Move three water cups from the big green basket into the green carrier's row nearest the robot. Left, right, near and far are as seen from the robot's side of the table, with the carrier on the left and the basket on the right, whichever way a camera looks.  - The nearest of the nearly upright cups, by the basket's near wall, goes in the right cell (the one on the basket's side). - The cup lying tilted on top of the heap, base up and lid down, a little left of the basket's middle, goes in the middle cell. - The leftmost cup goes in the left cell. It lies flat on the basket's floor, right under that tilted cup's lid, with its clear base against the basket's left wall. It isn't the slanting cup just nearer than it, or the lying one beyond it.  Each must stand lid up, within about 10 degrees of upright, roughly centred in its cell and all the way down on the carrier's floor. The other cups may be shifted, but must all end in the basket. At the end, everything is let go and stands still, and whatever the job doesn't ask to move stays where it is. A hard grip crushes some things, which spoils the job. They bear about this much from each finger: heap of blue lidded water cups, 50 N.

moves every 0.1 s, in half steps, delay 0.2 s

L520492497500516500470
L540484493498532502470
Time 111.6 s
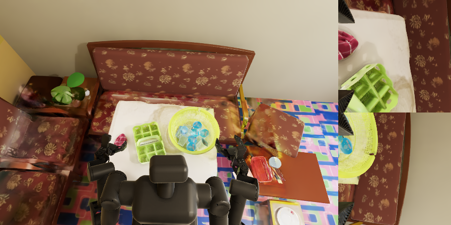C560 R594760367483527595598497518108e580778236 L426796373524559577595500470108e425783253

L543482491498538504474
L543480491498538504486
L543482489496538504500
L544480493498538502500
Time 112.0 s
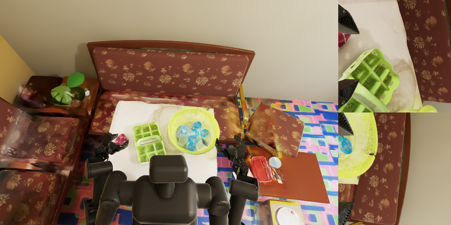C560 R594760367483527595598497518108e580778236 L436792372543560568585500447079e417781255

L546480495498538502500
L544480493498538502500
L546478493500540504500
L546480493500538504500
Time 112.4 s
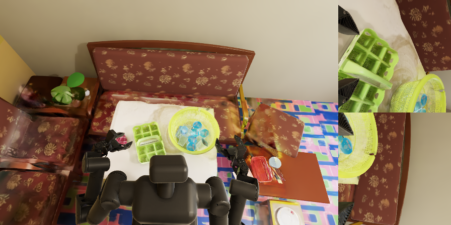C560 R594760367483527595598497518108e580778236 L445788369559562552567500425079e406776261

L548480493498536502500
L550480495496534502500
L554482494496526504500
L562484494494518504500
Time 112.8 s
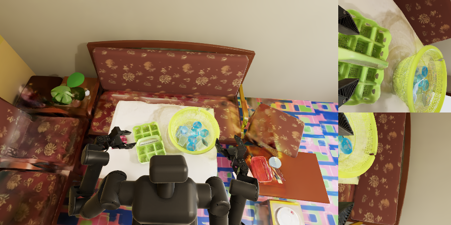C560 R594760367483527595598497518108e580778236 L455785367569564534545499411079e398772271

L572488491490508505500
L574488493490500505500
L552490494
L552492494494494504500
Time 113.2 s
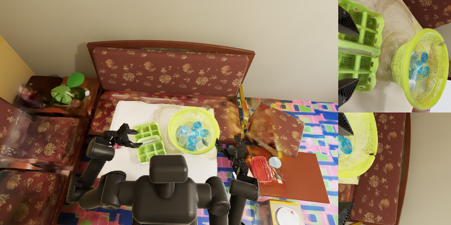C560 R594760367483527595598497518108e580778236 L467783366568568526541494409079e396770284

L560500494492488501500
L552490492496492502500
L534494496492490505500e444418564
L536492504489478511500e453406601
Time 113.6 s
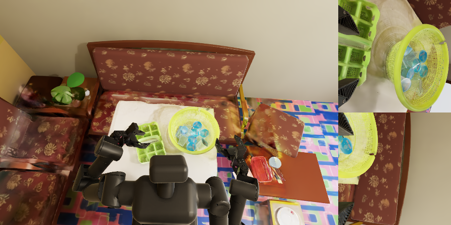C560 R594760367483527595598497518108e580778236 L478783364568569526543490410079e398770295

L562488496483470513500e452382618
L571480487481466511500e456376615
L579474483477458514500e472378624
L579476483469446516500e499396628
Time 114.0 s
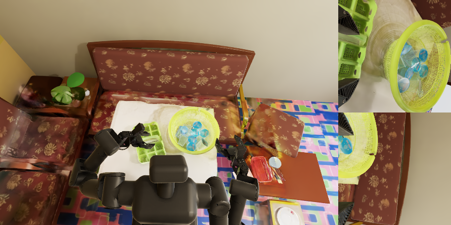C560 R594760367483527595598497518108e580778236 L486786365565571527546491412079e395763303

L567484483465444518500e516416621
L563498484460438525500e542438621
L559512486458438529500e564456618
L553522484460446531500e569466606
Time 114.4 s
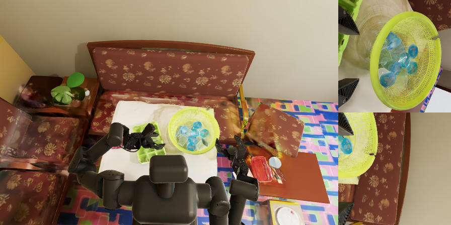C560 R594760367483527595598497518108e580778236 L500781363564570531555486418079e396756314

L557528480464456531500e583478597
L567522479474466524500e588488582
L565510484485480511500
L563504490488482507500
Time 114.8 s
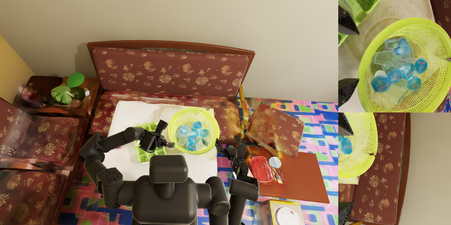C560 R594760367483527595598497518108e580778236 L513783361541586531582481446079e409751332

L568502491486478507500e566462554
L561500490488482505500
L558502496492482507500
L564508494488478507500e573440547
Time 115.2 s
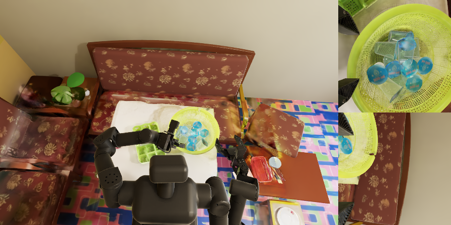C560 R594760367483527595598497518108e580778236 L525783359534589529589479459079e422748341

L564506494491480509500e577440541
L534502502496490506500
L528506500496492504500
L530508502494488502500e539470513
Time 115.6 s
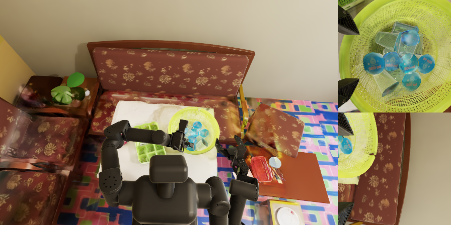C560 R594760367483527595598497518108e580778236 L537784358526593526594481473079e436738349

L534508496494490502500e541460515
L522502504498492504500
L520504501498494504500
L516504501e523466508
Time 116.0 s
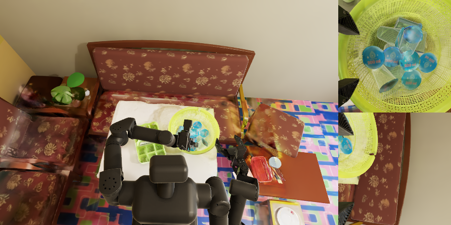C560 R594760367483527595598497518108e580778236 L543786358523594524596482481079e443733351

L514504499498496502500e517456509
L511500507
L512502503498496502500
L512502501e516466505
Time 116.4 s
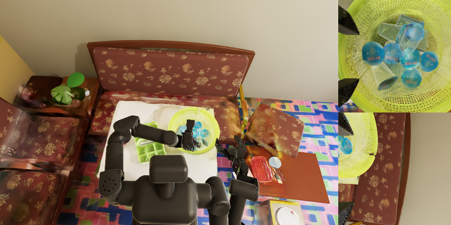C560 R594760367483527595598497518108e580778236 L546786357521595524597483483079e447728353

L510500499498496500500e514454505
L502498506
hold
hold
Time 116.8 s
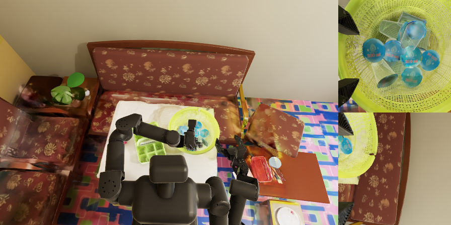C560 R594760367483527595598497518108e580778236 L548787357520595523598483486079e450723353

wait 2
L501528508500500506500
L499558514501502512500
L499552510501502512500
L499554510501500512500e526502498
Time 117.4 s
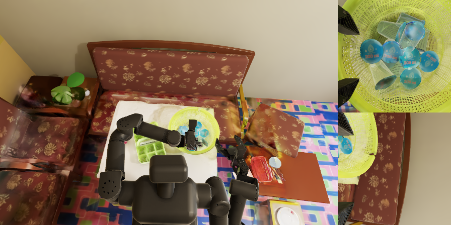C560 R594760367483527595598497518108e580778236 L548790359518596523598485486079e452723353

L501562516501502512500e532506496
L497552514501502510500
L499546512500500506500
L503544508498502506500
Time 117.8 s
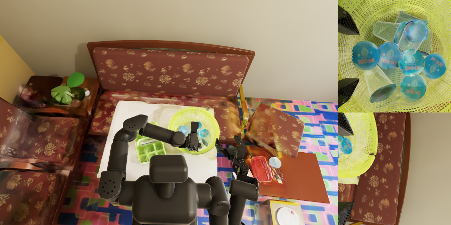C560 R594760367483527595598497518108e580778236 L548802362509597524599494485079e458726352

L500546506498502506500
L502526500
L502522496
L502520502
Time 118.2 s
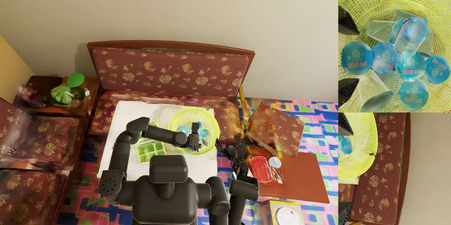C560 R594760367483527595598497518108e580778236 L548810363506597524599497484079e460732351

L502524502e501550486
L502514500e501544488
L502514496
L500512500
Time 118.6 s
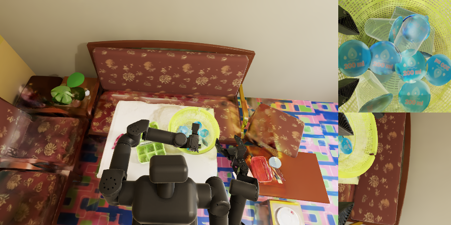C560 R594760367483527595598497518108e580778236 L549813364507597524599497484079e460737350

L500514502
L500516500e503528490
L500516500e501534488
L502512496
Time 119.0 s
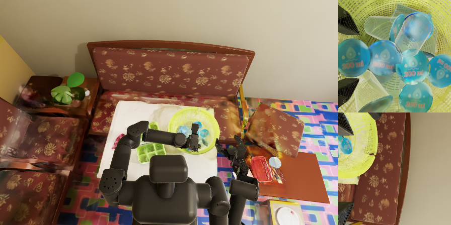C560 R594760367483527595598497518108e580778236 L549815365507597525599497484079e460741349

L500506498498498502462
L500502500500500502462
L502504494498500500469e502502498
L502502496498500500485e500492504
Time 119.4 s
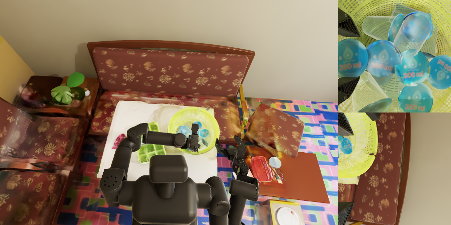C560 R594760367483527595598497518108e580778236 L549816365506597524599498484056e460745347

L500502496500500500487
L500502496500500500488
L500502496498500500488
hold
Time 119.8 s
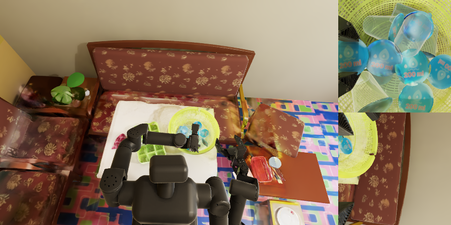C560 R594760367483527595598497518108e580778236 L549816365506597524599498484053e460745347

hold
hold
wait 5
R500500500500500500460 L500476502500500498490
R500500500500500500460 L502448506
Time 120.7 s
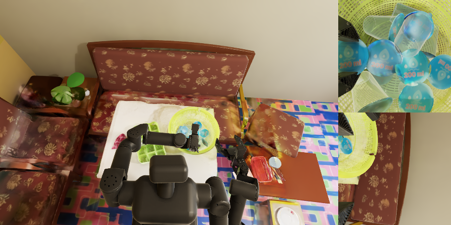C560 R594760367483527595598497518108e581778236 L549816365506597524599498484053e459745347

R500500500500500500462e521482481 L505422508501500492490
R500500500500500500478e526474474 L507412512503500486490e472444524
R504506498498500498493 L501418512503500486490e466438524
L499414514505506488490
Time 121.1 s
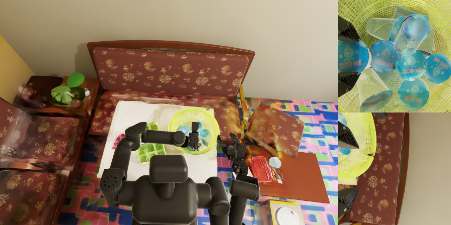C560 R594760367483527595598497519069e582777235 L549807364509597522599494484053e458742348

Re525474478 L493416511503510490490
Re530468472 L495424510503508492490
R502504498 L488426507504516496490e475426514
L482424503502528500490e475408514
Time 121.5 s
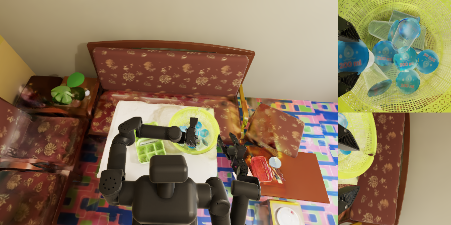C560 R594760367483528595598497519066e585774232 L548792364518596521597486479053e451731352

Re525472478 L481434515506520504490
Re530464476 L481438511506520504490
R502504498 L474432502504530504490
L481442511504522502490e482432499
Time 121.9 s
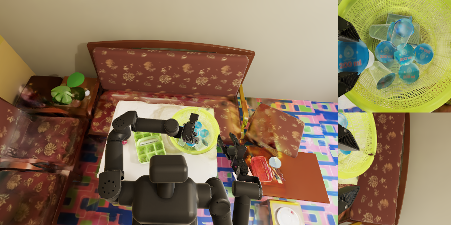C560 R594760367483528595598497519066e588771229 L544781362520597516592487462053e446719353

L467456510504520500490e466436496
Re525468480 L442462502504526500490
Re527466480 L450468503504520500490
R486512505490496497500 L452478499504516498490
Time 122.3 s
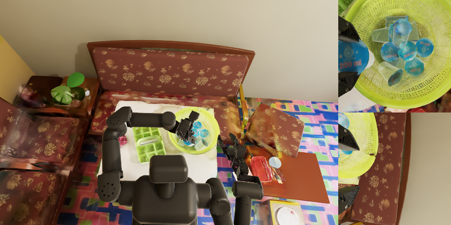C560 R594759367483527595598497518066e591768229 L537773361522597512583488446053e441711353

R473512514483494493500 L441486494502520496490e437478486
R465502520483490489500 L428488497502520494490e427478481
R475496516489492493500e565478540 L450490503504512498490
R477496516489492493500e565474546 L450492501502512498490
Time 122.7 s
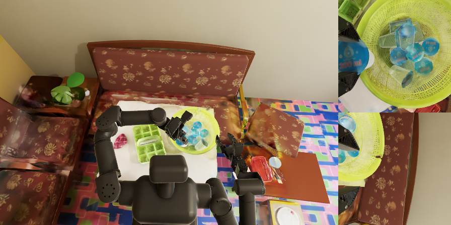C560 R590763368481538590597496522066e600765233 L525771359527596508574485434053e429709351

R473508514483492491500 L441492494502518496490
R467506520481492489500 L428492497502520496490
R475500516489494493500 L454492497502514496490
R475500518489492493500 L454494499502512496490
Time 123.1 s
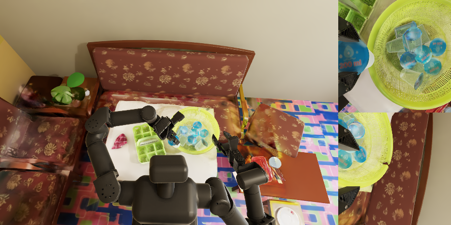C560 R586765370479548585596494527066e611761243 L515771358529596505567484427053e420708348

R467512516481492491500e573428569 L439498494500518498490e456496477
R463510521479490489500e582402579 L429500495500520498490e452496473
R457518523473488488500 L440518498503516508490
R452524525467486486500 L450540501503512518490
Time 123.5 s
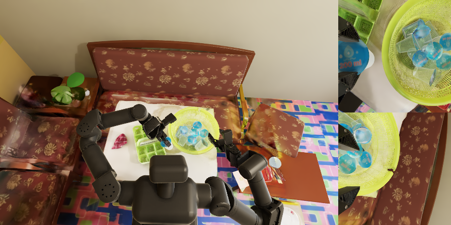C560 R579766374478560577594491534066e625749260 L502772355531595499555481419053e412710344

R473518516479492489500 L472530500501506512490
R479520513481496489500 L490538505501502516490
R465526514477494490500 L497556508504500526490
R473524518477494488500 L498558502504500526490e552478525
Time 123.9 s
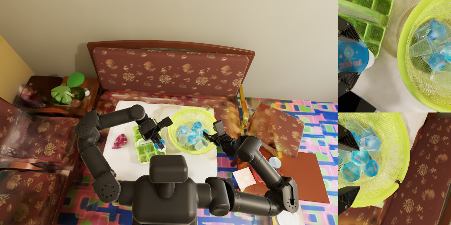C560 R571769377476573564590492543066e634723276 L495779355521598498552487416053e412709344

R475532514475494488500 L496556504504500526490e556478522
R469536516473492488500 L495560510506500530490
R473534516477494488500 L497556508504500526490
R465536520475494486500 L499526508503500512490
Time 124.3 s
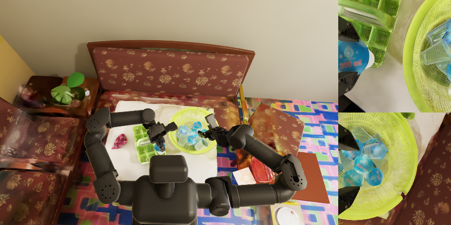C560 R564773380478584550586492551066e629696292 L495793354501600499553499415053e422708348

R453542523469490484500 L501504508
R452540527471488484500 L501496508
R459538523475492486500 L501496508
R465534520479494489500 L501496508e504484500
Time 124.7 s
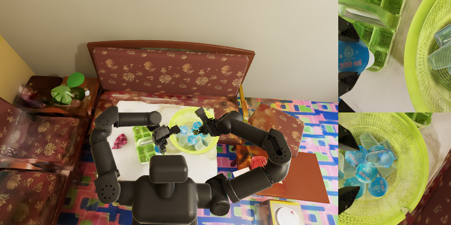C560 R557779384483593531580495559066e615679310 L494796354496600499553501415053e427708350

R475524514490498495500 L503496508e506482500
R479520511492498495500 L501494508
R479520509490498495500 L500496502
R475520512490498495500
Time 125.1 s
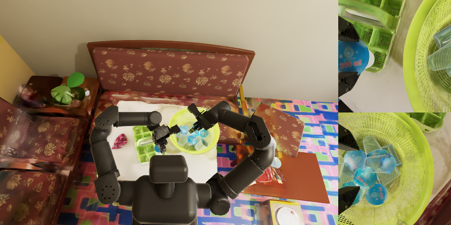C560 R553782387487597521578497563066e602675322 L494796355496600500553502416053e428707350

R478520507492498497500
R478518507494498498500
R480516507494500498500
R480516507494500496500
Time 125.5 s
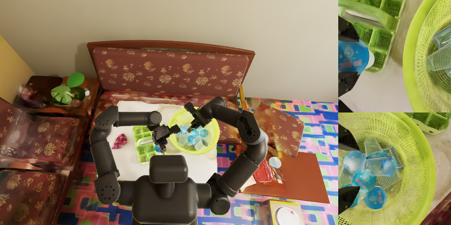C560 R550784388490598514576499565066e595675327 L494796355496600500553502416053e428706350

R480518507494498496500
R480516505 Le506488500
R486514505 Le506488500
R488512503
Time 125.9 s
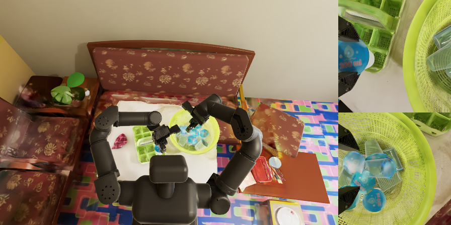C560 R548785389492599510575499566066e591675329 L494796355496600500554502416053e428706350

R488510501
R488510501
R488510501
R492508503
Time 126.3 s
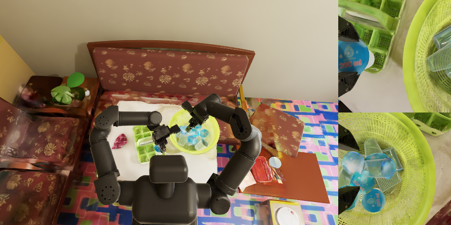C560 R548786389492599510575500566066e590676330 L494796355496600501553503416053e428705350

R496504502
hold
hold
hold
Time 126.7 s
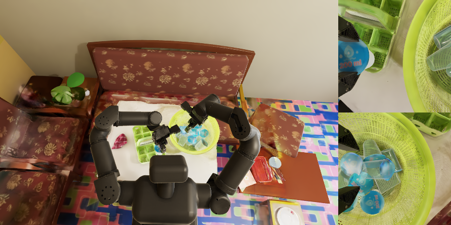C560 R547787389492599510575500566066e589677331 L494796355496600500553502416053e428705350

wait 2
R494528504498500498500 L506520500506500500490
R489558511496502496500 L512538499512500499490
R488562505494502496500 L509540491510500499490
R494564502 L503542490
R496566506 L500544494
R500560500 L498538494
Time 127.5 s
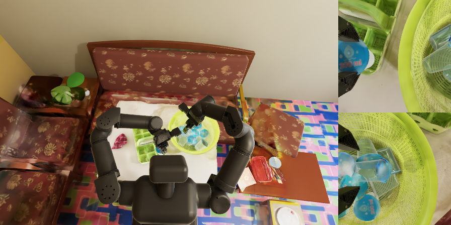C560 R544797392493599509576500565066e585682336 L496803356497600508554509416053e428709351

R502548498 L500534496
R502542502 L500532498
R502530500 L498524496
R502524498 L500522498
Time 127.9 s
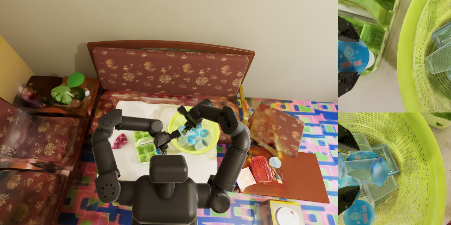C560 R544807392493599508576500565066e584688339 L496810355496600508553509416053e429713351

R502522502 L500522500
R502524500 L500522496
R504518500 L500516496
R504508500498500498468 L500514498
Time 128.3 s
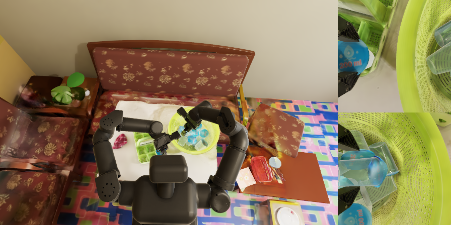C560 R543811392493599508576500565066e583691341 L496813355496600508554508416053e429716351

R504502500498500498468 L500514500
R504502498500500498475e508508499 L500514498
R502502496500500500488e510510499 L500516498
R502502496498500500488 L500516498
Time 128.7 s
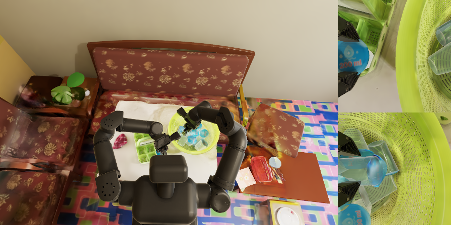C560 R543812393494600508576499565046e582692341 L496816355496600508554508416053e429718351

R502502496498500500489 L498512498
L498506498
hold
hold
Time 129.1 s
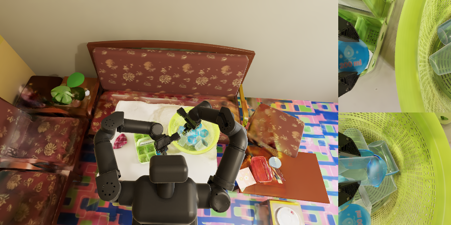C560 R544812393494600507576500565045e583693341 L496817355496600508553508416053e429719351

hold
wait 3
R500476498 L500500500500500500522
R500450500 L500500500500500500522
R498416502 L500468498500502498518
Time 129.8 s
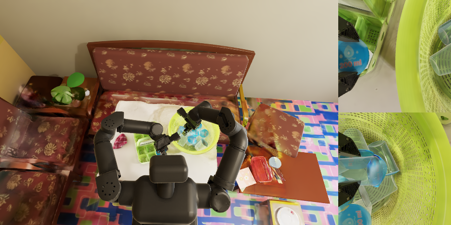C560 R544812392494600507576500565045e584691341 L496818355496600507554508416055e429718351

R493396513 L500438496500502498508
R487402515513498509490 L492414499501508488513
R483416511517498515490 L482410495500514478512
R482442501519496519490 L476414498500516474509
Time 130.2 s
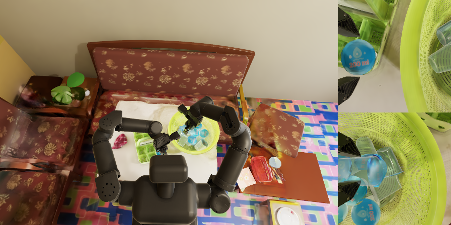C560 R543796390493599507576501565045e587685336 L495808353500600506552505415076e424715349

R476456502522494523490 L478422498500518474500
R480470497517496519490 L482440499501514480500
R478468496520496523490 L486446507500514476500
R472462496526494528490 L489448513500518470500
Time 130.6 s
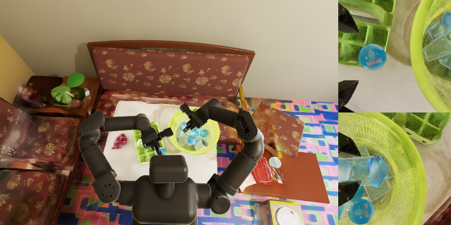C560 R541789389481597516574503568045e598682329 L491795353516599504543497410084e410712343

R471460490526494530490 L494454528500518468500
R469460488526494530490 L504466534498520468500
R469462490526494530490 L507472538498520468500
R471466490526494530490 L506474536498520468500e455512455
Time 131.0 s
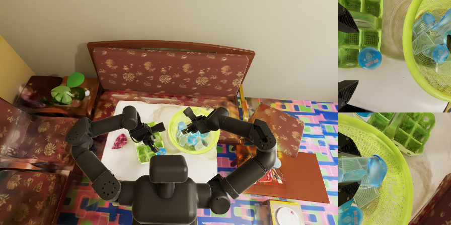C560 R536783386461587531569505572045e614688317 L489785358538592499527488405084e398717334

R473472488524494530490 L507474538498522466500e457496455
R473478484524494530490 L499476540500524468500
R473482486524494530490 L499480540498520470500
R475486482522494531490 L501484538496518470500
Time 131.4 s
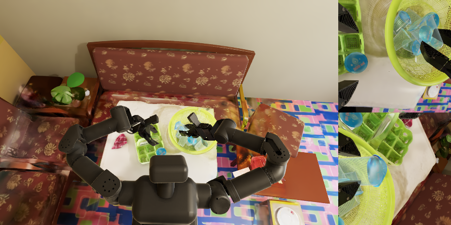C560 R530778383443570543564505577045e626698306 L491779367558581491508483402084e391722328

R477488484522494531490 L503484540496518470500
R477492484522494531490 L501482542496518470500
R477496482522496531490 L503482544498520468500
R479502479520494531490 L503482544498520468500
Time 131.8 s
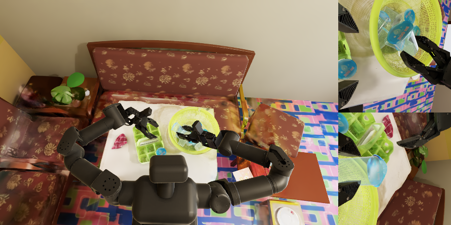C560 R525776380428549549558504581045e631709298 L492774374573566479489481402084e390725326

R481504481520494529490 L503484542496518470500
R481506485522494527490 L503482544498518470500
R479506481522494529490 L507482542498518468500e550546535
R481510481520494527490 L508486536498518470500e557548536
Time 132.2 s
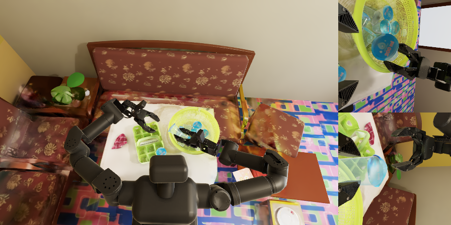C560 R520775376418524552553501584045e631717299 L492769382581548467471484406084e396731330

R487510489511496515490 L509494521497510480500
R494502498504498506490 L515498509499510480500
R498490504 L520494499498516474500
R500488506 L516502497497512482500
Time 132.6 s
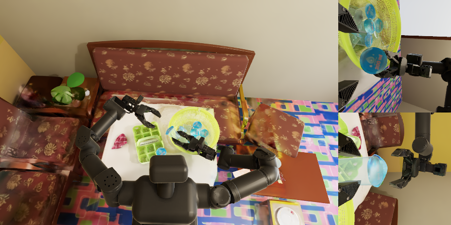C560 R517777372414511551551500586045e628722306 L494766387584533457458490410084e405738336

R500488506 L512504497497506488500
R500488506 L512498495499506488500
R500490504 L514502493499508488500
R500494504 L514502493499508490500
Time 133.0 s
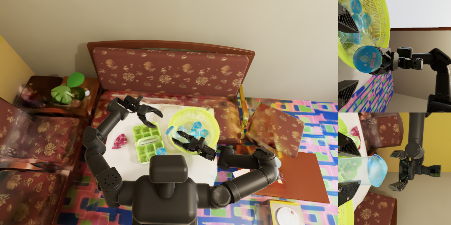C560 R517777373414510551551500586045e628723306 L497767386584523451451493413084e410742338

R500496502 L512502493499506490500
L512500493499506490500
L508500495500504494500
L506500500
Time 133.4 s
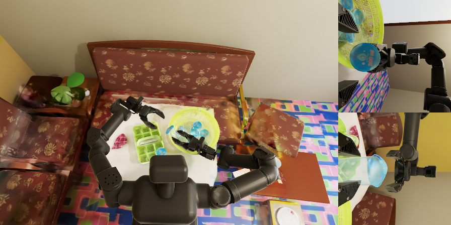C560 R517776373414509551551500586045e628722306 L499767384583517447446497416084e414745339

L502498500
hold
hold
hold
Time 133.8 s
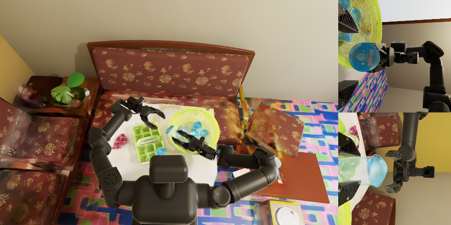C560 R517776373414509551551500586045e628722306 L499767384583516446446497416084e415746339

hold
L523506486504496500500
L540510475506492500500
L538512467
L530512472502498500500
L527510478
L521510481
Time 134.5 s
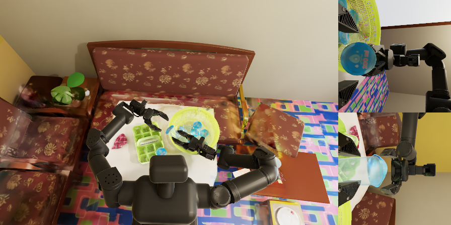C560 R517776373414509551551500586045e628722306 L507768380585517451450501414084e412747337

L517508487
L515508491
L513506491
L513506491
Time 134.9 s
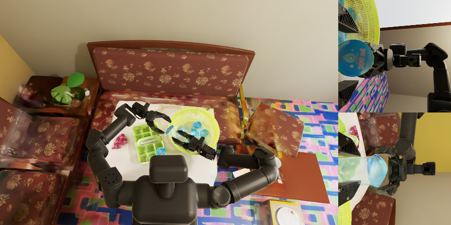C560 R517776373414509551551500586045e628722306 L510769378585517451450501413084e412748336

L511504491
L511504491
L511506491
L508506493
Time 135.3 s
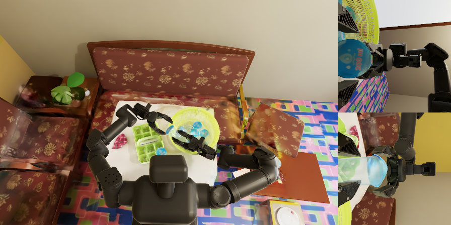C560 R517776373414509551551500586045e628722306 L513770376585517451450501413084e412748336

L504504496500500502460
L502502498500500502460
L500502498500500502462
L500502502500500500481
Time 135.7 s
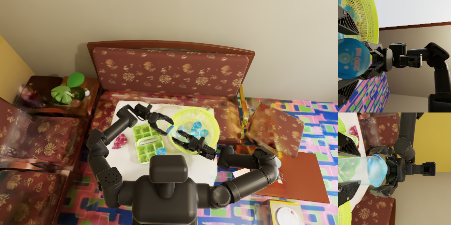C560 R518776373415509551551500586045e628722306 L514770375585518451450501414060e412748336

L500502502500500500483
L500502502500500500483
L500500500500500500483
hold
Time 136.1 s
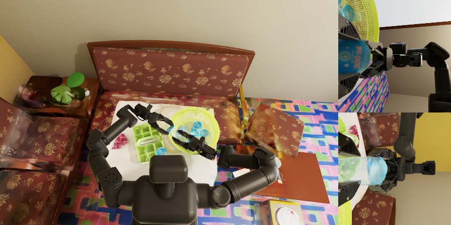C560 R518776374415509551551500586045e628722306 L514770375585518451450501414058e412748336

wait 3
R498500498500500500521
R498500498500500500521
R498500500498500500517
R504504504498502500507
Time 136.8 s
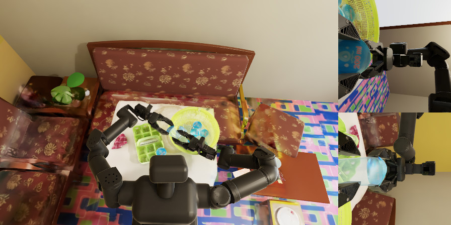C560 R517775373414509550550499586059e628722306 L514771375585518451450500414058e412748336

R506506506
R506506506
R504504504
R502504502
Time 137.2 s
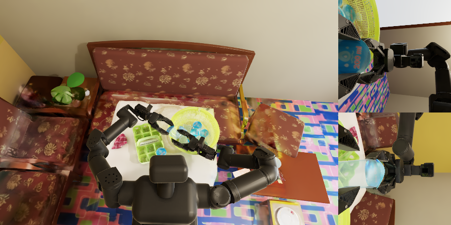C560 R517775373414509550551500586065e628722306 L514771376585518451450500413058e412748336

R524502494494504498500 L479482511500498502490
R545500485490508499500 L455466521
R539496487492508501500 L459466523
R524500504484514499500 L472488504503490512490
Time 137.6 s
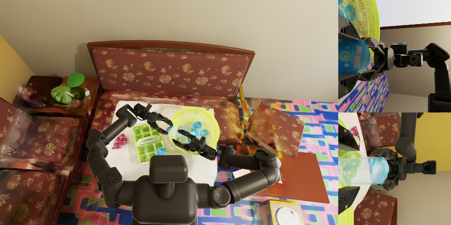C560 R520776372415511552552502585065e629722303 L511769376585518451450499413058e410747335

R517504517474520498500 L475506488503484522490
R513498521472522500500 L470510474506480528490
R513498521474522500500 L476514468504480530490
R513498521474522498500 L477516463504480530490
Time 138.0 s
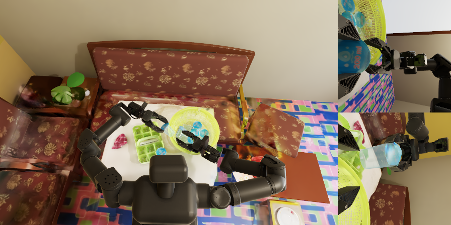C560 R526778374423522560564516575065e633720294 L504767377587530461461496408058e400740331

R513496521474522498500 L478516465504480530490
R511492521474522500500 L475518464504480530490
R511494521474522498500 L478516465504480530490e465474462
R512496523474522498500 L477516463504480530490e472478468
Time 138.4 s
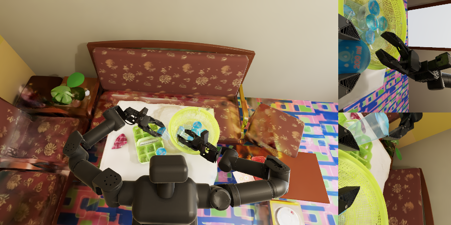C560 R530780379435537567576529558065e633717292 L499771371584550476478491403058e390733322

R510496523474520498500 L480512465506480528490
R509496521474520498500 L478516465504480530490
R510494523474520498500 L478514469506480530490
R510496523474520498500 L476522468506480530490
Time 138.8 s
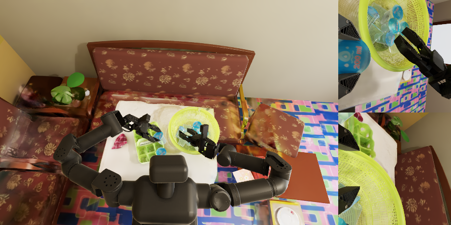C560 R534781383448553567585538536065e632713296 L494776364573567490496489401058e385728317

R512498525474522498500 L474532466506480530490
R512498523476520498500 L473546464504480528490
R512496523478518498500 L476552466504482526490
R507496520484514497500 L482542473503488518490
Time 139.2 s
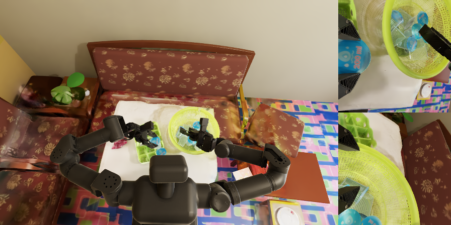C560 R537783386459567562589543514065e629709302 L488783358558581503514494401058e384726317

R507496518486512499500 L484544473501490516490
R509500517482516499500 L478556471501486520490
R509498519484514497500 L482554467501488518490
R507502520482516497500 L491530479499494510490
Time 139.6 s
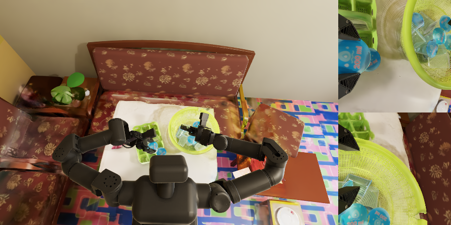C560 R539784389466576556591542497065e626704308 L484792353545589511525499403058e386727319

R509510519474520498500 L497510492
R503520520472522498500
R497528518474522498500
R493540509474522498500 Le496484498
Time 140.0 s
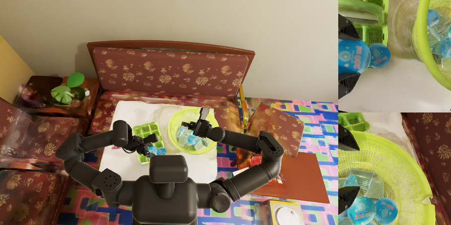C560 R541786392475586545589539477065e621702316 L483796350541590511528499404058e387729321

R490540507478518498500e469524542 Le496482498
R490534503482514497500e478534534
R488530501486512501500
R488524501488508501500
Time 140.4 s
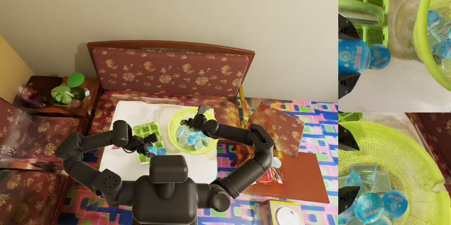C560 R540792394481592535586532461065e615702323 L483796350541591511528500404058e387727321

R494520500490506499500
R494514502494506498500e497536510
R494512500494506500500e500544506
R492516499492506503500 Le496484498
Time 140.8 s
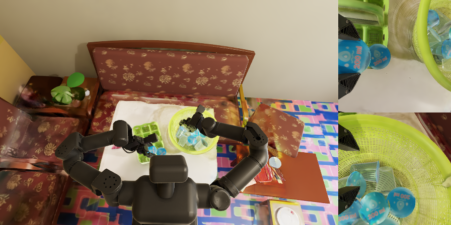C560 R539797394485595528584528453065e612707327 L483796350541591511528499404058e387727321

R496514500494504500500 Le496482498
R494512500494504500500
R496508500e500534502
Re504532498
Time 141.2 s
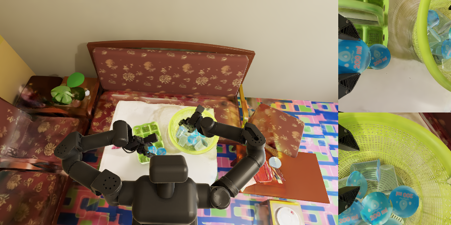C560 R538799394484596525582526449065e611711328 L483796350541591511528499404058e387725321

R498504498
R500500498
hold
hold
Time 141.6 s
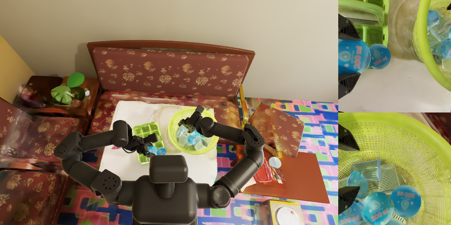C560 R538800394485596524581526448065e611715328 L483796350541591511528499404058e387725321

hold
hold
R496530504506500496500 L500520500
R495560508510500493500 L500538500
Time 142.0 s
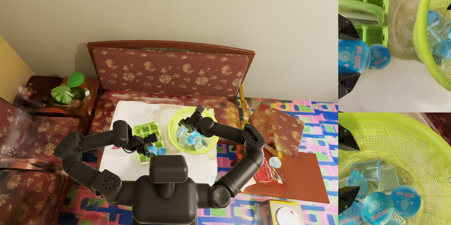C560 R538800394485596524581526448065e611716329 L483796350541591511528499404058e387726321

R492568497506498494500 L499544492
R494568500504500496500e485544509 L501544492
R493566513e481548511 L500544494
R491562509500500498500 L499538492
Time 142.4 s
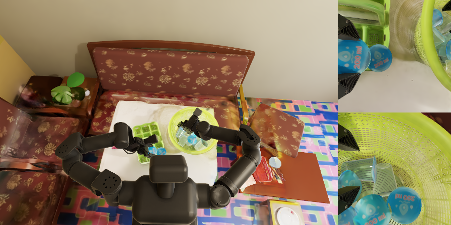C560 R537809396488595530582526450065e609719331 L483802351541590512528500404058e387728320

R493548511 L500534494
R495542508 L500534496
R498530506 L500526494
R498528502 L502522494
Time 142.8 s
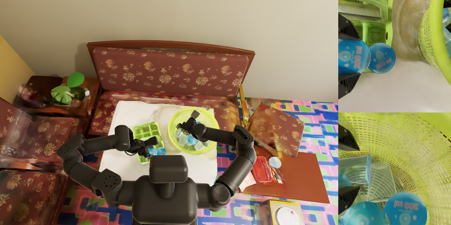C560 R536821399489594531583526450065e605726333 L483810351541590512528500404058e387731319

R498528502 L502520498
R498526502 L500522496
R500520500e496520498 L500516496
R500512498498500500468e502516496 L500514496
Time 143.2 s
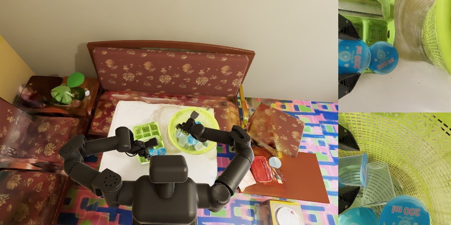C560 R535825400489594531583526450065e603728334 L483814351541590512528500404058e387732319

R498506496498500502468 L502514498
R502502496498500500475 L500516496
R504504494498500500484 L500516498
R504504494498500500484 L500516496
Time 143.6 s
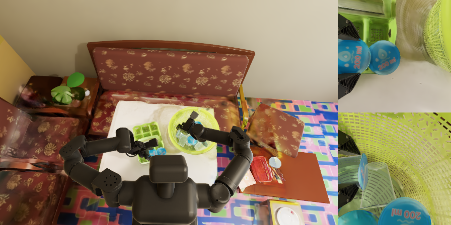C560 R535825400489594531583526450050e603730333 L483816351541590512528500404058e387733319

R502504494500500500484 L500512498
R502504496 L502508496
R502504496 L502504498
R502504496
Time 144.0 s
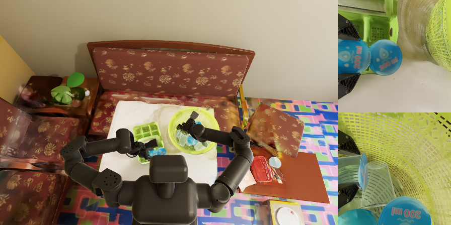C560 R535825400489594531583526450050e603730333 L483818351541590512528500404058e387734319

R502504496
R502504496
R502502496
R502502496
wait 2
R498478500 L500500498500500500517
R496454502 L500500498500500500517
R497424516 L488472497500500498515
R496400534 L476442494500500498506
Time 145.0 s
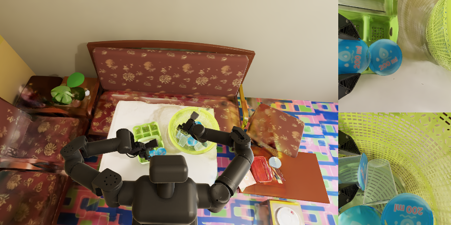C560 R536824397490595528583524449050e604728333 L483818350541590511528499404068e386733318

R500384534506500502490 L474414502499498490513
R500380526506500502490 L480404503495498482512
R497382516510498501490e521470487 L485398513492496476509
R494388506512494501490e521478485 L491396517492494474500
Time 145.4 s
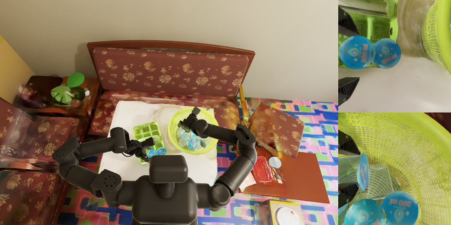C560 R537810399491596527583523449050e606723332 L480806348546588508528494404078e382728313

R486414501514490497490 L500412532492494476500
R482434501518486493490 L507428546493494478500
R480448501518486495490 L509442543495494482500
R482456501518486493490 L513448547495496484500
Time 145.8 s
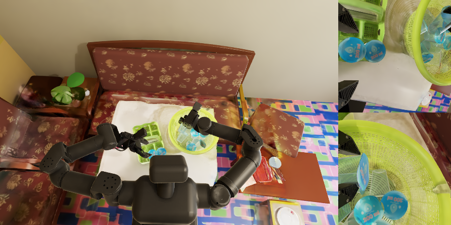C560 R536793397493594533587522456050e610718330 L480786351562578502528480406084e378721305

R484460501519484491490 L520450553493498482500
R480460497519482491490 L522448561493496482500e514516533
R486468503512488495490 L513468539497496490500e509514519
R486468503512490495490 L514470535495496488500
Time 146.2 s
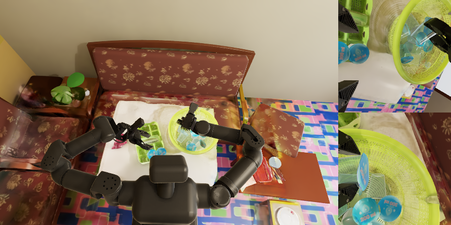C560 R534788395495591541593519468050e610716330 L484776361571570499527472408084e379721308

R484464503518486493490 L517460541491498485500
R478460498520482493490 L520450557493496482500
R486470501514490495490 L513466539497496488500
R486466501514488495490e496472502 L517468537495498488500
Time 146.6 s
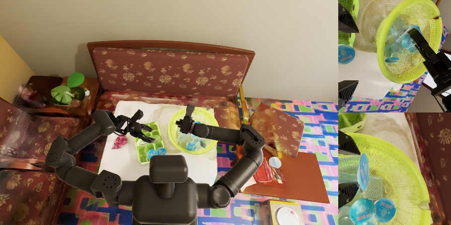C560 R532784393496588548596516478050e610714329 L487769369578563497526464410084e382723314

R482460499517484491490e496466502 L525460544493498482500
R478456500519482491490 L525458546493496482500
R476460496521480489490 L536484528491496481500
R475458490525476486490 L551506515488496475500
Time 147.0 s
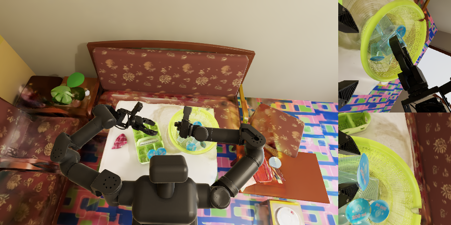C560 R530780391497584554599511488050e610710330 L492762376584554496523457413084e385725319

R471458486525472486490 L532518502491496485500e510536505
R471462486525472484490e492466503 L508514499e504520500
R473466488525474484490e488464505
R473468488525474484490
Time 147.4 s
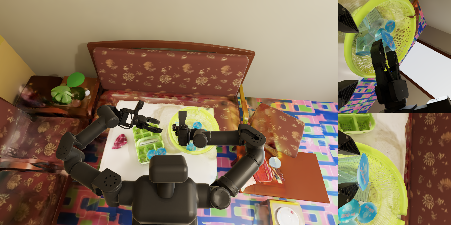C560 R527776388496575566600499507050e609707330 L498763378590544495520450416084e387729321

R473474486525474484490
R471480484525472484490
R471486484525472484490
R473488484523474484490e483482511
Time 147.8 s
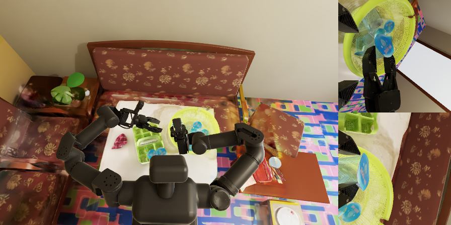C560 R523773385493566575597486521050e607704331 L499763378590544495520450416084e387730321

R471490482523474484490e479480511
R471486484525472484490
R475490484521474487490
R479490487519480489490
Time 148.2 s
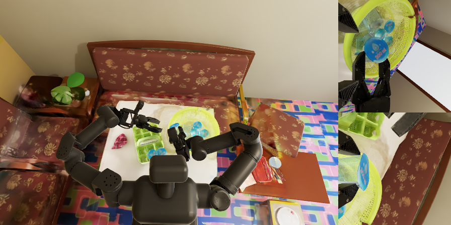C560 R518772380484554583587468537050e604703333 L499763378590544495520450416084e387730321

R479488491515484491490
R484490495510490495490
R486488499510490497490
R484486497512488495490e488486505
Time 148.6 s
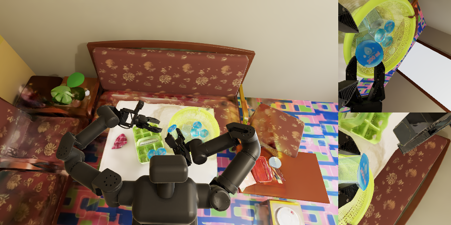C560 R516773377480548585581459542050e602703335 L499763378590544495520450416084e387730321

R481490493512488493490e484486507
R482486495512488495490
R484488497510488495490
R488488499506492500490
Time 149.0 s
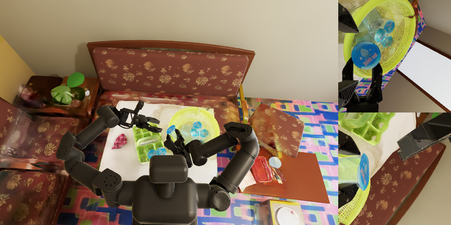C560 R514773376476543587575452545050e600702336 L499763378590544495520450416084e387730321

R488486503504496502490
R490484505
R490484507
R490484507
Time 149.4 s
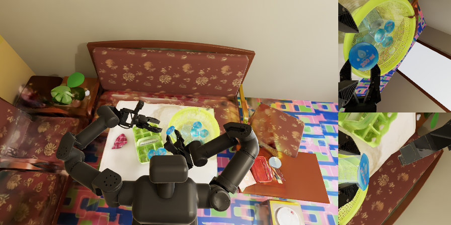C560 R514773375474543586573450547050e600702336 L499763378590544495520450416084e387730321

R490484505
R492488505
R494492502
R496496502
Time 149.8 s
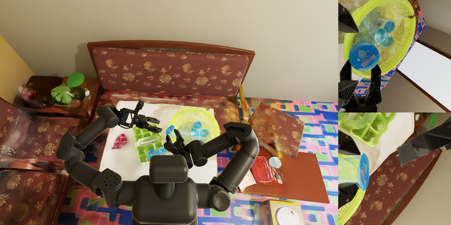C560 R513772376473542587573450546050e600701336 L499763378590544495520450416084e387730321

hold
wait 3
L524514498502500502500
L542526497
L547526491502500500500
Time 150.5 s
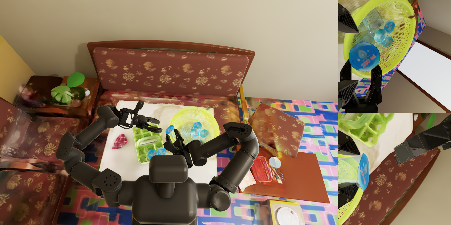C560 R513771376473541587573450546050e600701336 L499764379589545497521452415084e388731322

L538524493
L532518492
L528518492
L522514495
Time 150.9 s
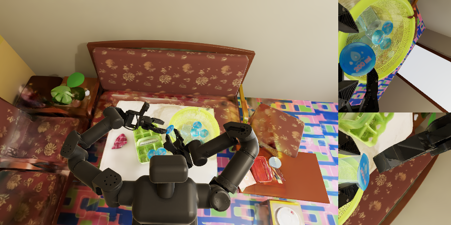C560 R513771376473541587573450546050e600701336 L507768378589545498522453414084e391733324

L520512497
L516510497
L514510497
L512510497
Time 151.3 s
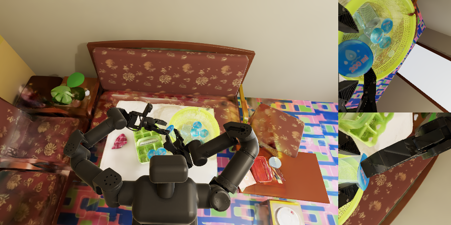C560 R513771376473541587573450546050e600701336 L511770378589545498522453414084e393735326

L514510497
L514510497
L510506497
L504504498500500500460
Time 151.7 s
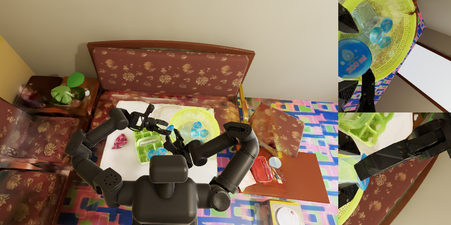C560 R513771376473541587573450546050e600701336 L513771378589545498521453414084e394736327

L502504498500500500460
L502504498500500500462
L500504500500500502480
L500504498498500500485
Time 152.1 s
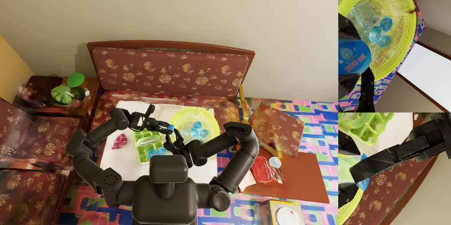C560 R513771376473541587573450546050e600701336 L514771378589545498521453414056e394736327

L500504498498500500485
L502504498498500500485
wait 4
R498500498500500500527
R500500498500500500527
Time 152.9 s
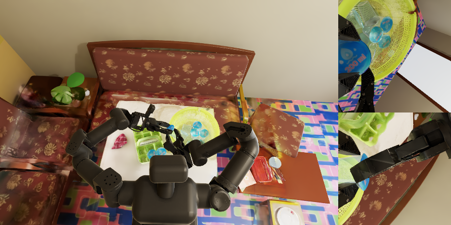C560 R513772376473542587573450546050e600701336 L514771378589545498522453415056e394736327

R500500500500500500522
R506506502500502498508 L500492502
R506506502 L500492502
R504506502 L500494502
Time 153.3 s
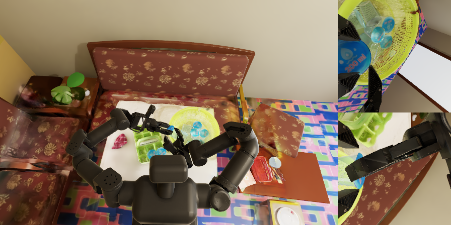C560 R512770376472540587573450546075e600701336 L514772377589546497522452415056e394736327

R504504500 L500494502
L500496502
R511502485 L480476507
R518498471 L461456515
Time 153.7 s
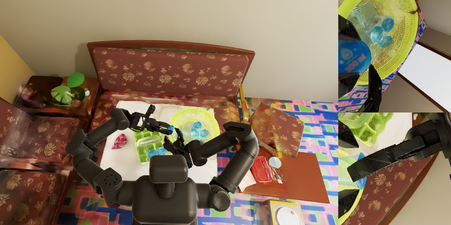C560 R513771376473541587573450546075e600701336 L514772377589545497522452415056e394736327

R518500471 L459454521
R529496478 L456468507505500508490
R543492481 L449480491507502514490
R555488488 L446498476511504519490
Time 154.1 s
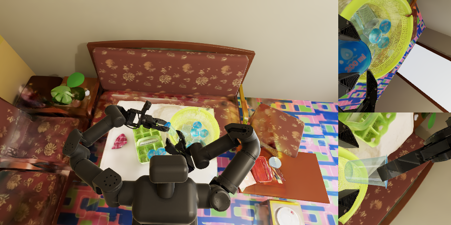C560 R516771371473541587573450546075e605701332 L506765379588547497522453415056e391731325

R560484494 L447518462514506525490
R544486501 L464522466509504519490
R542486501 L466522466509504521490
R546486499e564510415 L457532459510504527490
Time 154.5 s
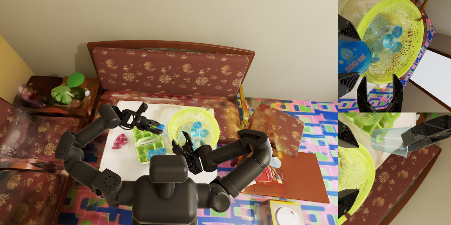C560 R527769369473541587573450546075e616701321 L496766374581559499526463411056e387726321

R542486499e557514422 L465526464509504521490e487496481
R522490500 L463526464509504521490e487498479
R506494502 L457532457512504525490
L463528462509504521490
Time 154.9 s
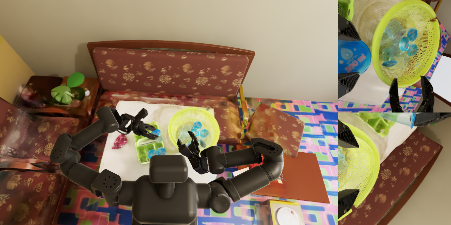C560 R533767369473541587573450546075e624702310 L489771367570571502529474408056e384724317

L466528466509504519490
L457538465511504521490
L463536464509504519490
L465542464505504518490
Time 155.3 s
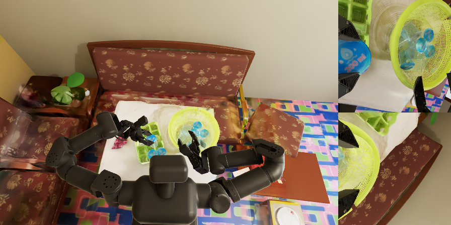C560 R534767369473541587573450546075e625702309 L482776360560579505529484406056e381723313

L463550462505504518490
L463554462505502516490
L478536473503502510490
L483530479501502508490
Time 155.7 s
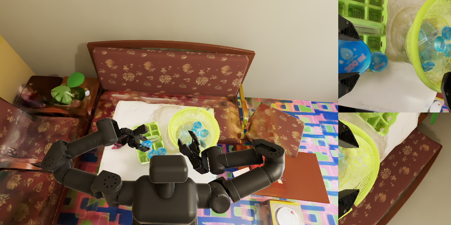C560 R533767369473541587573450546075e625702309 L474785353549586509528494404056e379722308

L481530481503502508490
L480532477503500508490
L487526481502500506490
L489520485
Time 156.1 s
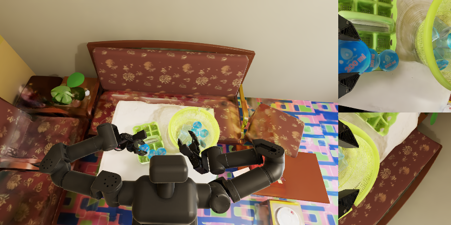C560 R533767369473541587573450546075e625702309 L470791350545589511528497404056e377722304

L489518489500502504490
L491516489
L493514488500500504490
L491514491
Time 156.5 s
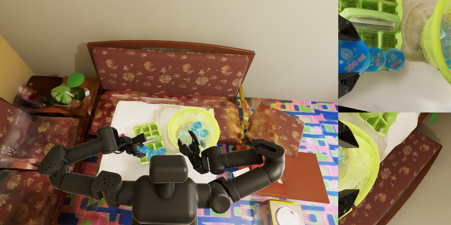C560 R533767369473541587573450546075e625702309 L469793348543589511527499404056e377722302

L491514491500500504490
Re496490504 L493512490
Re496490504 L495508492
L498506496
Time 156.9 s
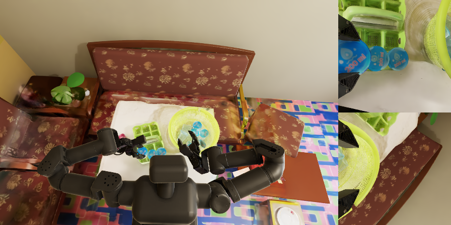C560 R534767369473541587573450546075e625702309 L468795347542590512527500404056e376722301

L498504498
L500504496
L500504496
L500504498
hold
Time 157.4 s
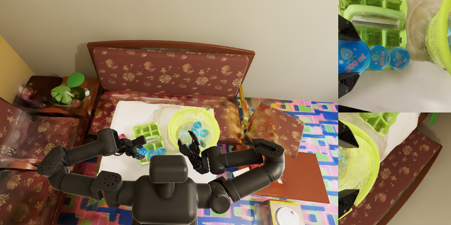C560 R533767369473541587573450546075e625701310 L467796347541590512527500404056e376722301

hold
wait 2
L496524500
L494550502500500502490
L495562492
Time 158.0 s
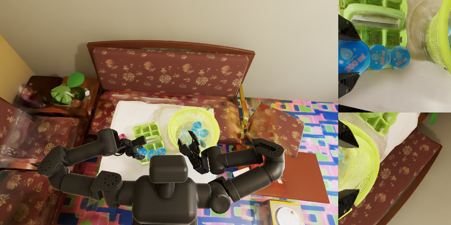C560 R533767369473541587573450546075e625701310 L467797347541590512527501404056e376722301

L500556494
L500534494
L502528496
L502528500
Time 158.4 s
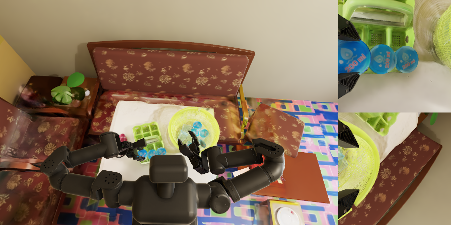C560 R533767369473541587573450546075e625701310 L466807347540591512527500404056e377725301

L500522498
L500520498
L502520500
L502520496
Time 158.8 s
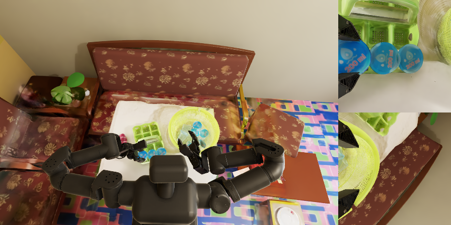C560 R533767369473541587573450546075e625701310 L466811347540591512527501404056e377727301

L500512498
L500510500
L500510500
L502512500
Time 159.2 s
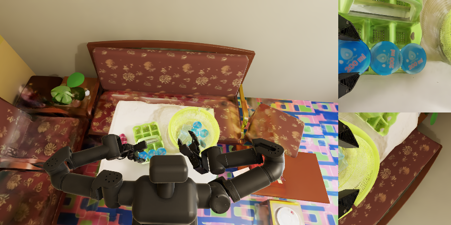C560 R533767369473541587573450546075e625701310 L466815347540591512527501404056e377728301

L502512500
L500514500
L500510500
L500504500
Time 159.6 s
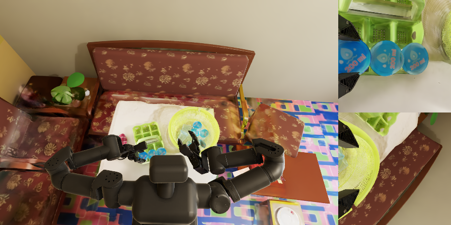C560 R533767369473541587573450546075e625701310 L466817347540591512527501404056e377729301

hold
hold
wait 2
L500500500500500500523
L500500500500500500523
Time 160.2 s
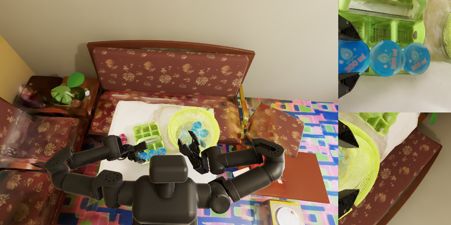C560 R533767369473541587573450546075e625701310 L466818347541591512527500404056e377729301

L500500500500500500519
L500500500500500500508
hold
hold
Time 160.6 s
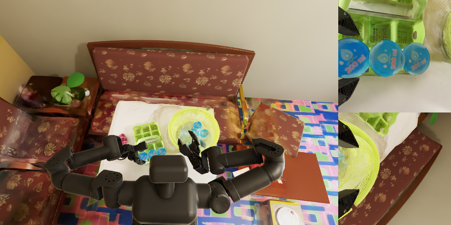C560 R533767369473541587573450546075e625701310 L466818347541591512527500404078e377729301

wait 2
L488472497
L476446494
L468430498
L468430498
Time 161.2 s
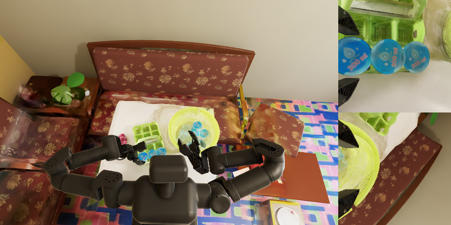C560 R533767369473541587573450546075e625701310 L464813345541591511527499404078e376726298

L470430498
L470430498
L480456499
L492484505
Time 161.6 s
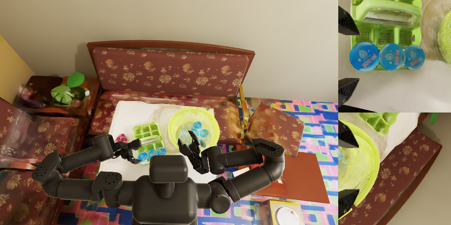C560 R533767369473541587573450546075e625701310 L458799344541591511527499404078e374718291

hold
hold
hold
hold
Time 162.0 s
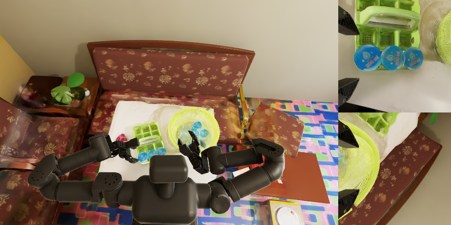C560 R533767369473541587573450546075e625701310 L457798344541591512527500404078e373716288

hold
hold
hold
hold
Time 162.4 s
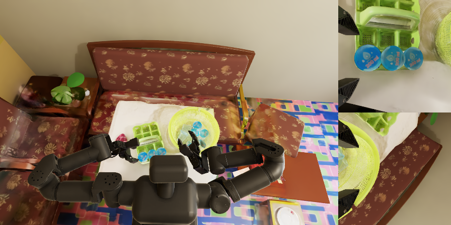C560 R533767369473541587573450546075e625701310 L457797344541591512527500404078e373716288

hold
hold
hold
hold
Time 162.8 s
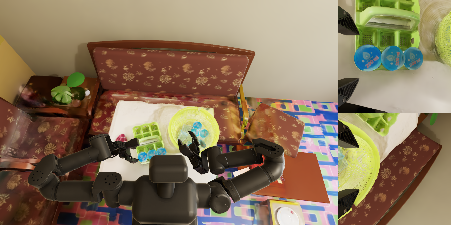C560 R533767369473541587573450546075e625701310 L457797344541591512527500404078e373716288

hold
hold
hold
hold
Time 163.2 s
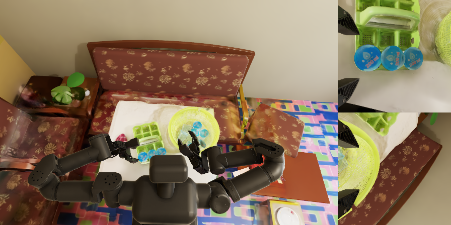C560 R533767369473541587573450546075e625701310 L457797344541591512527500404078e373716288

done
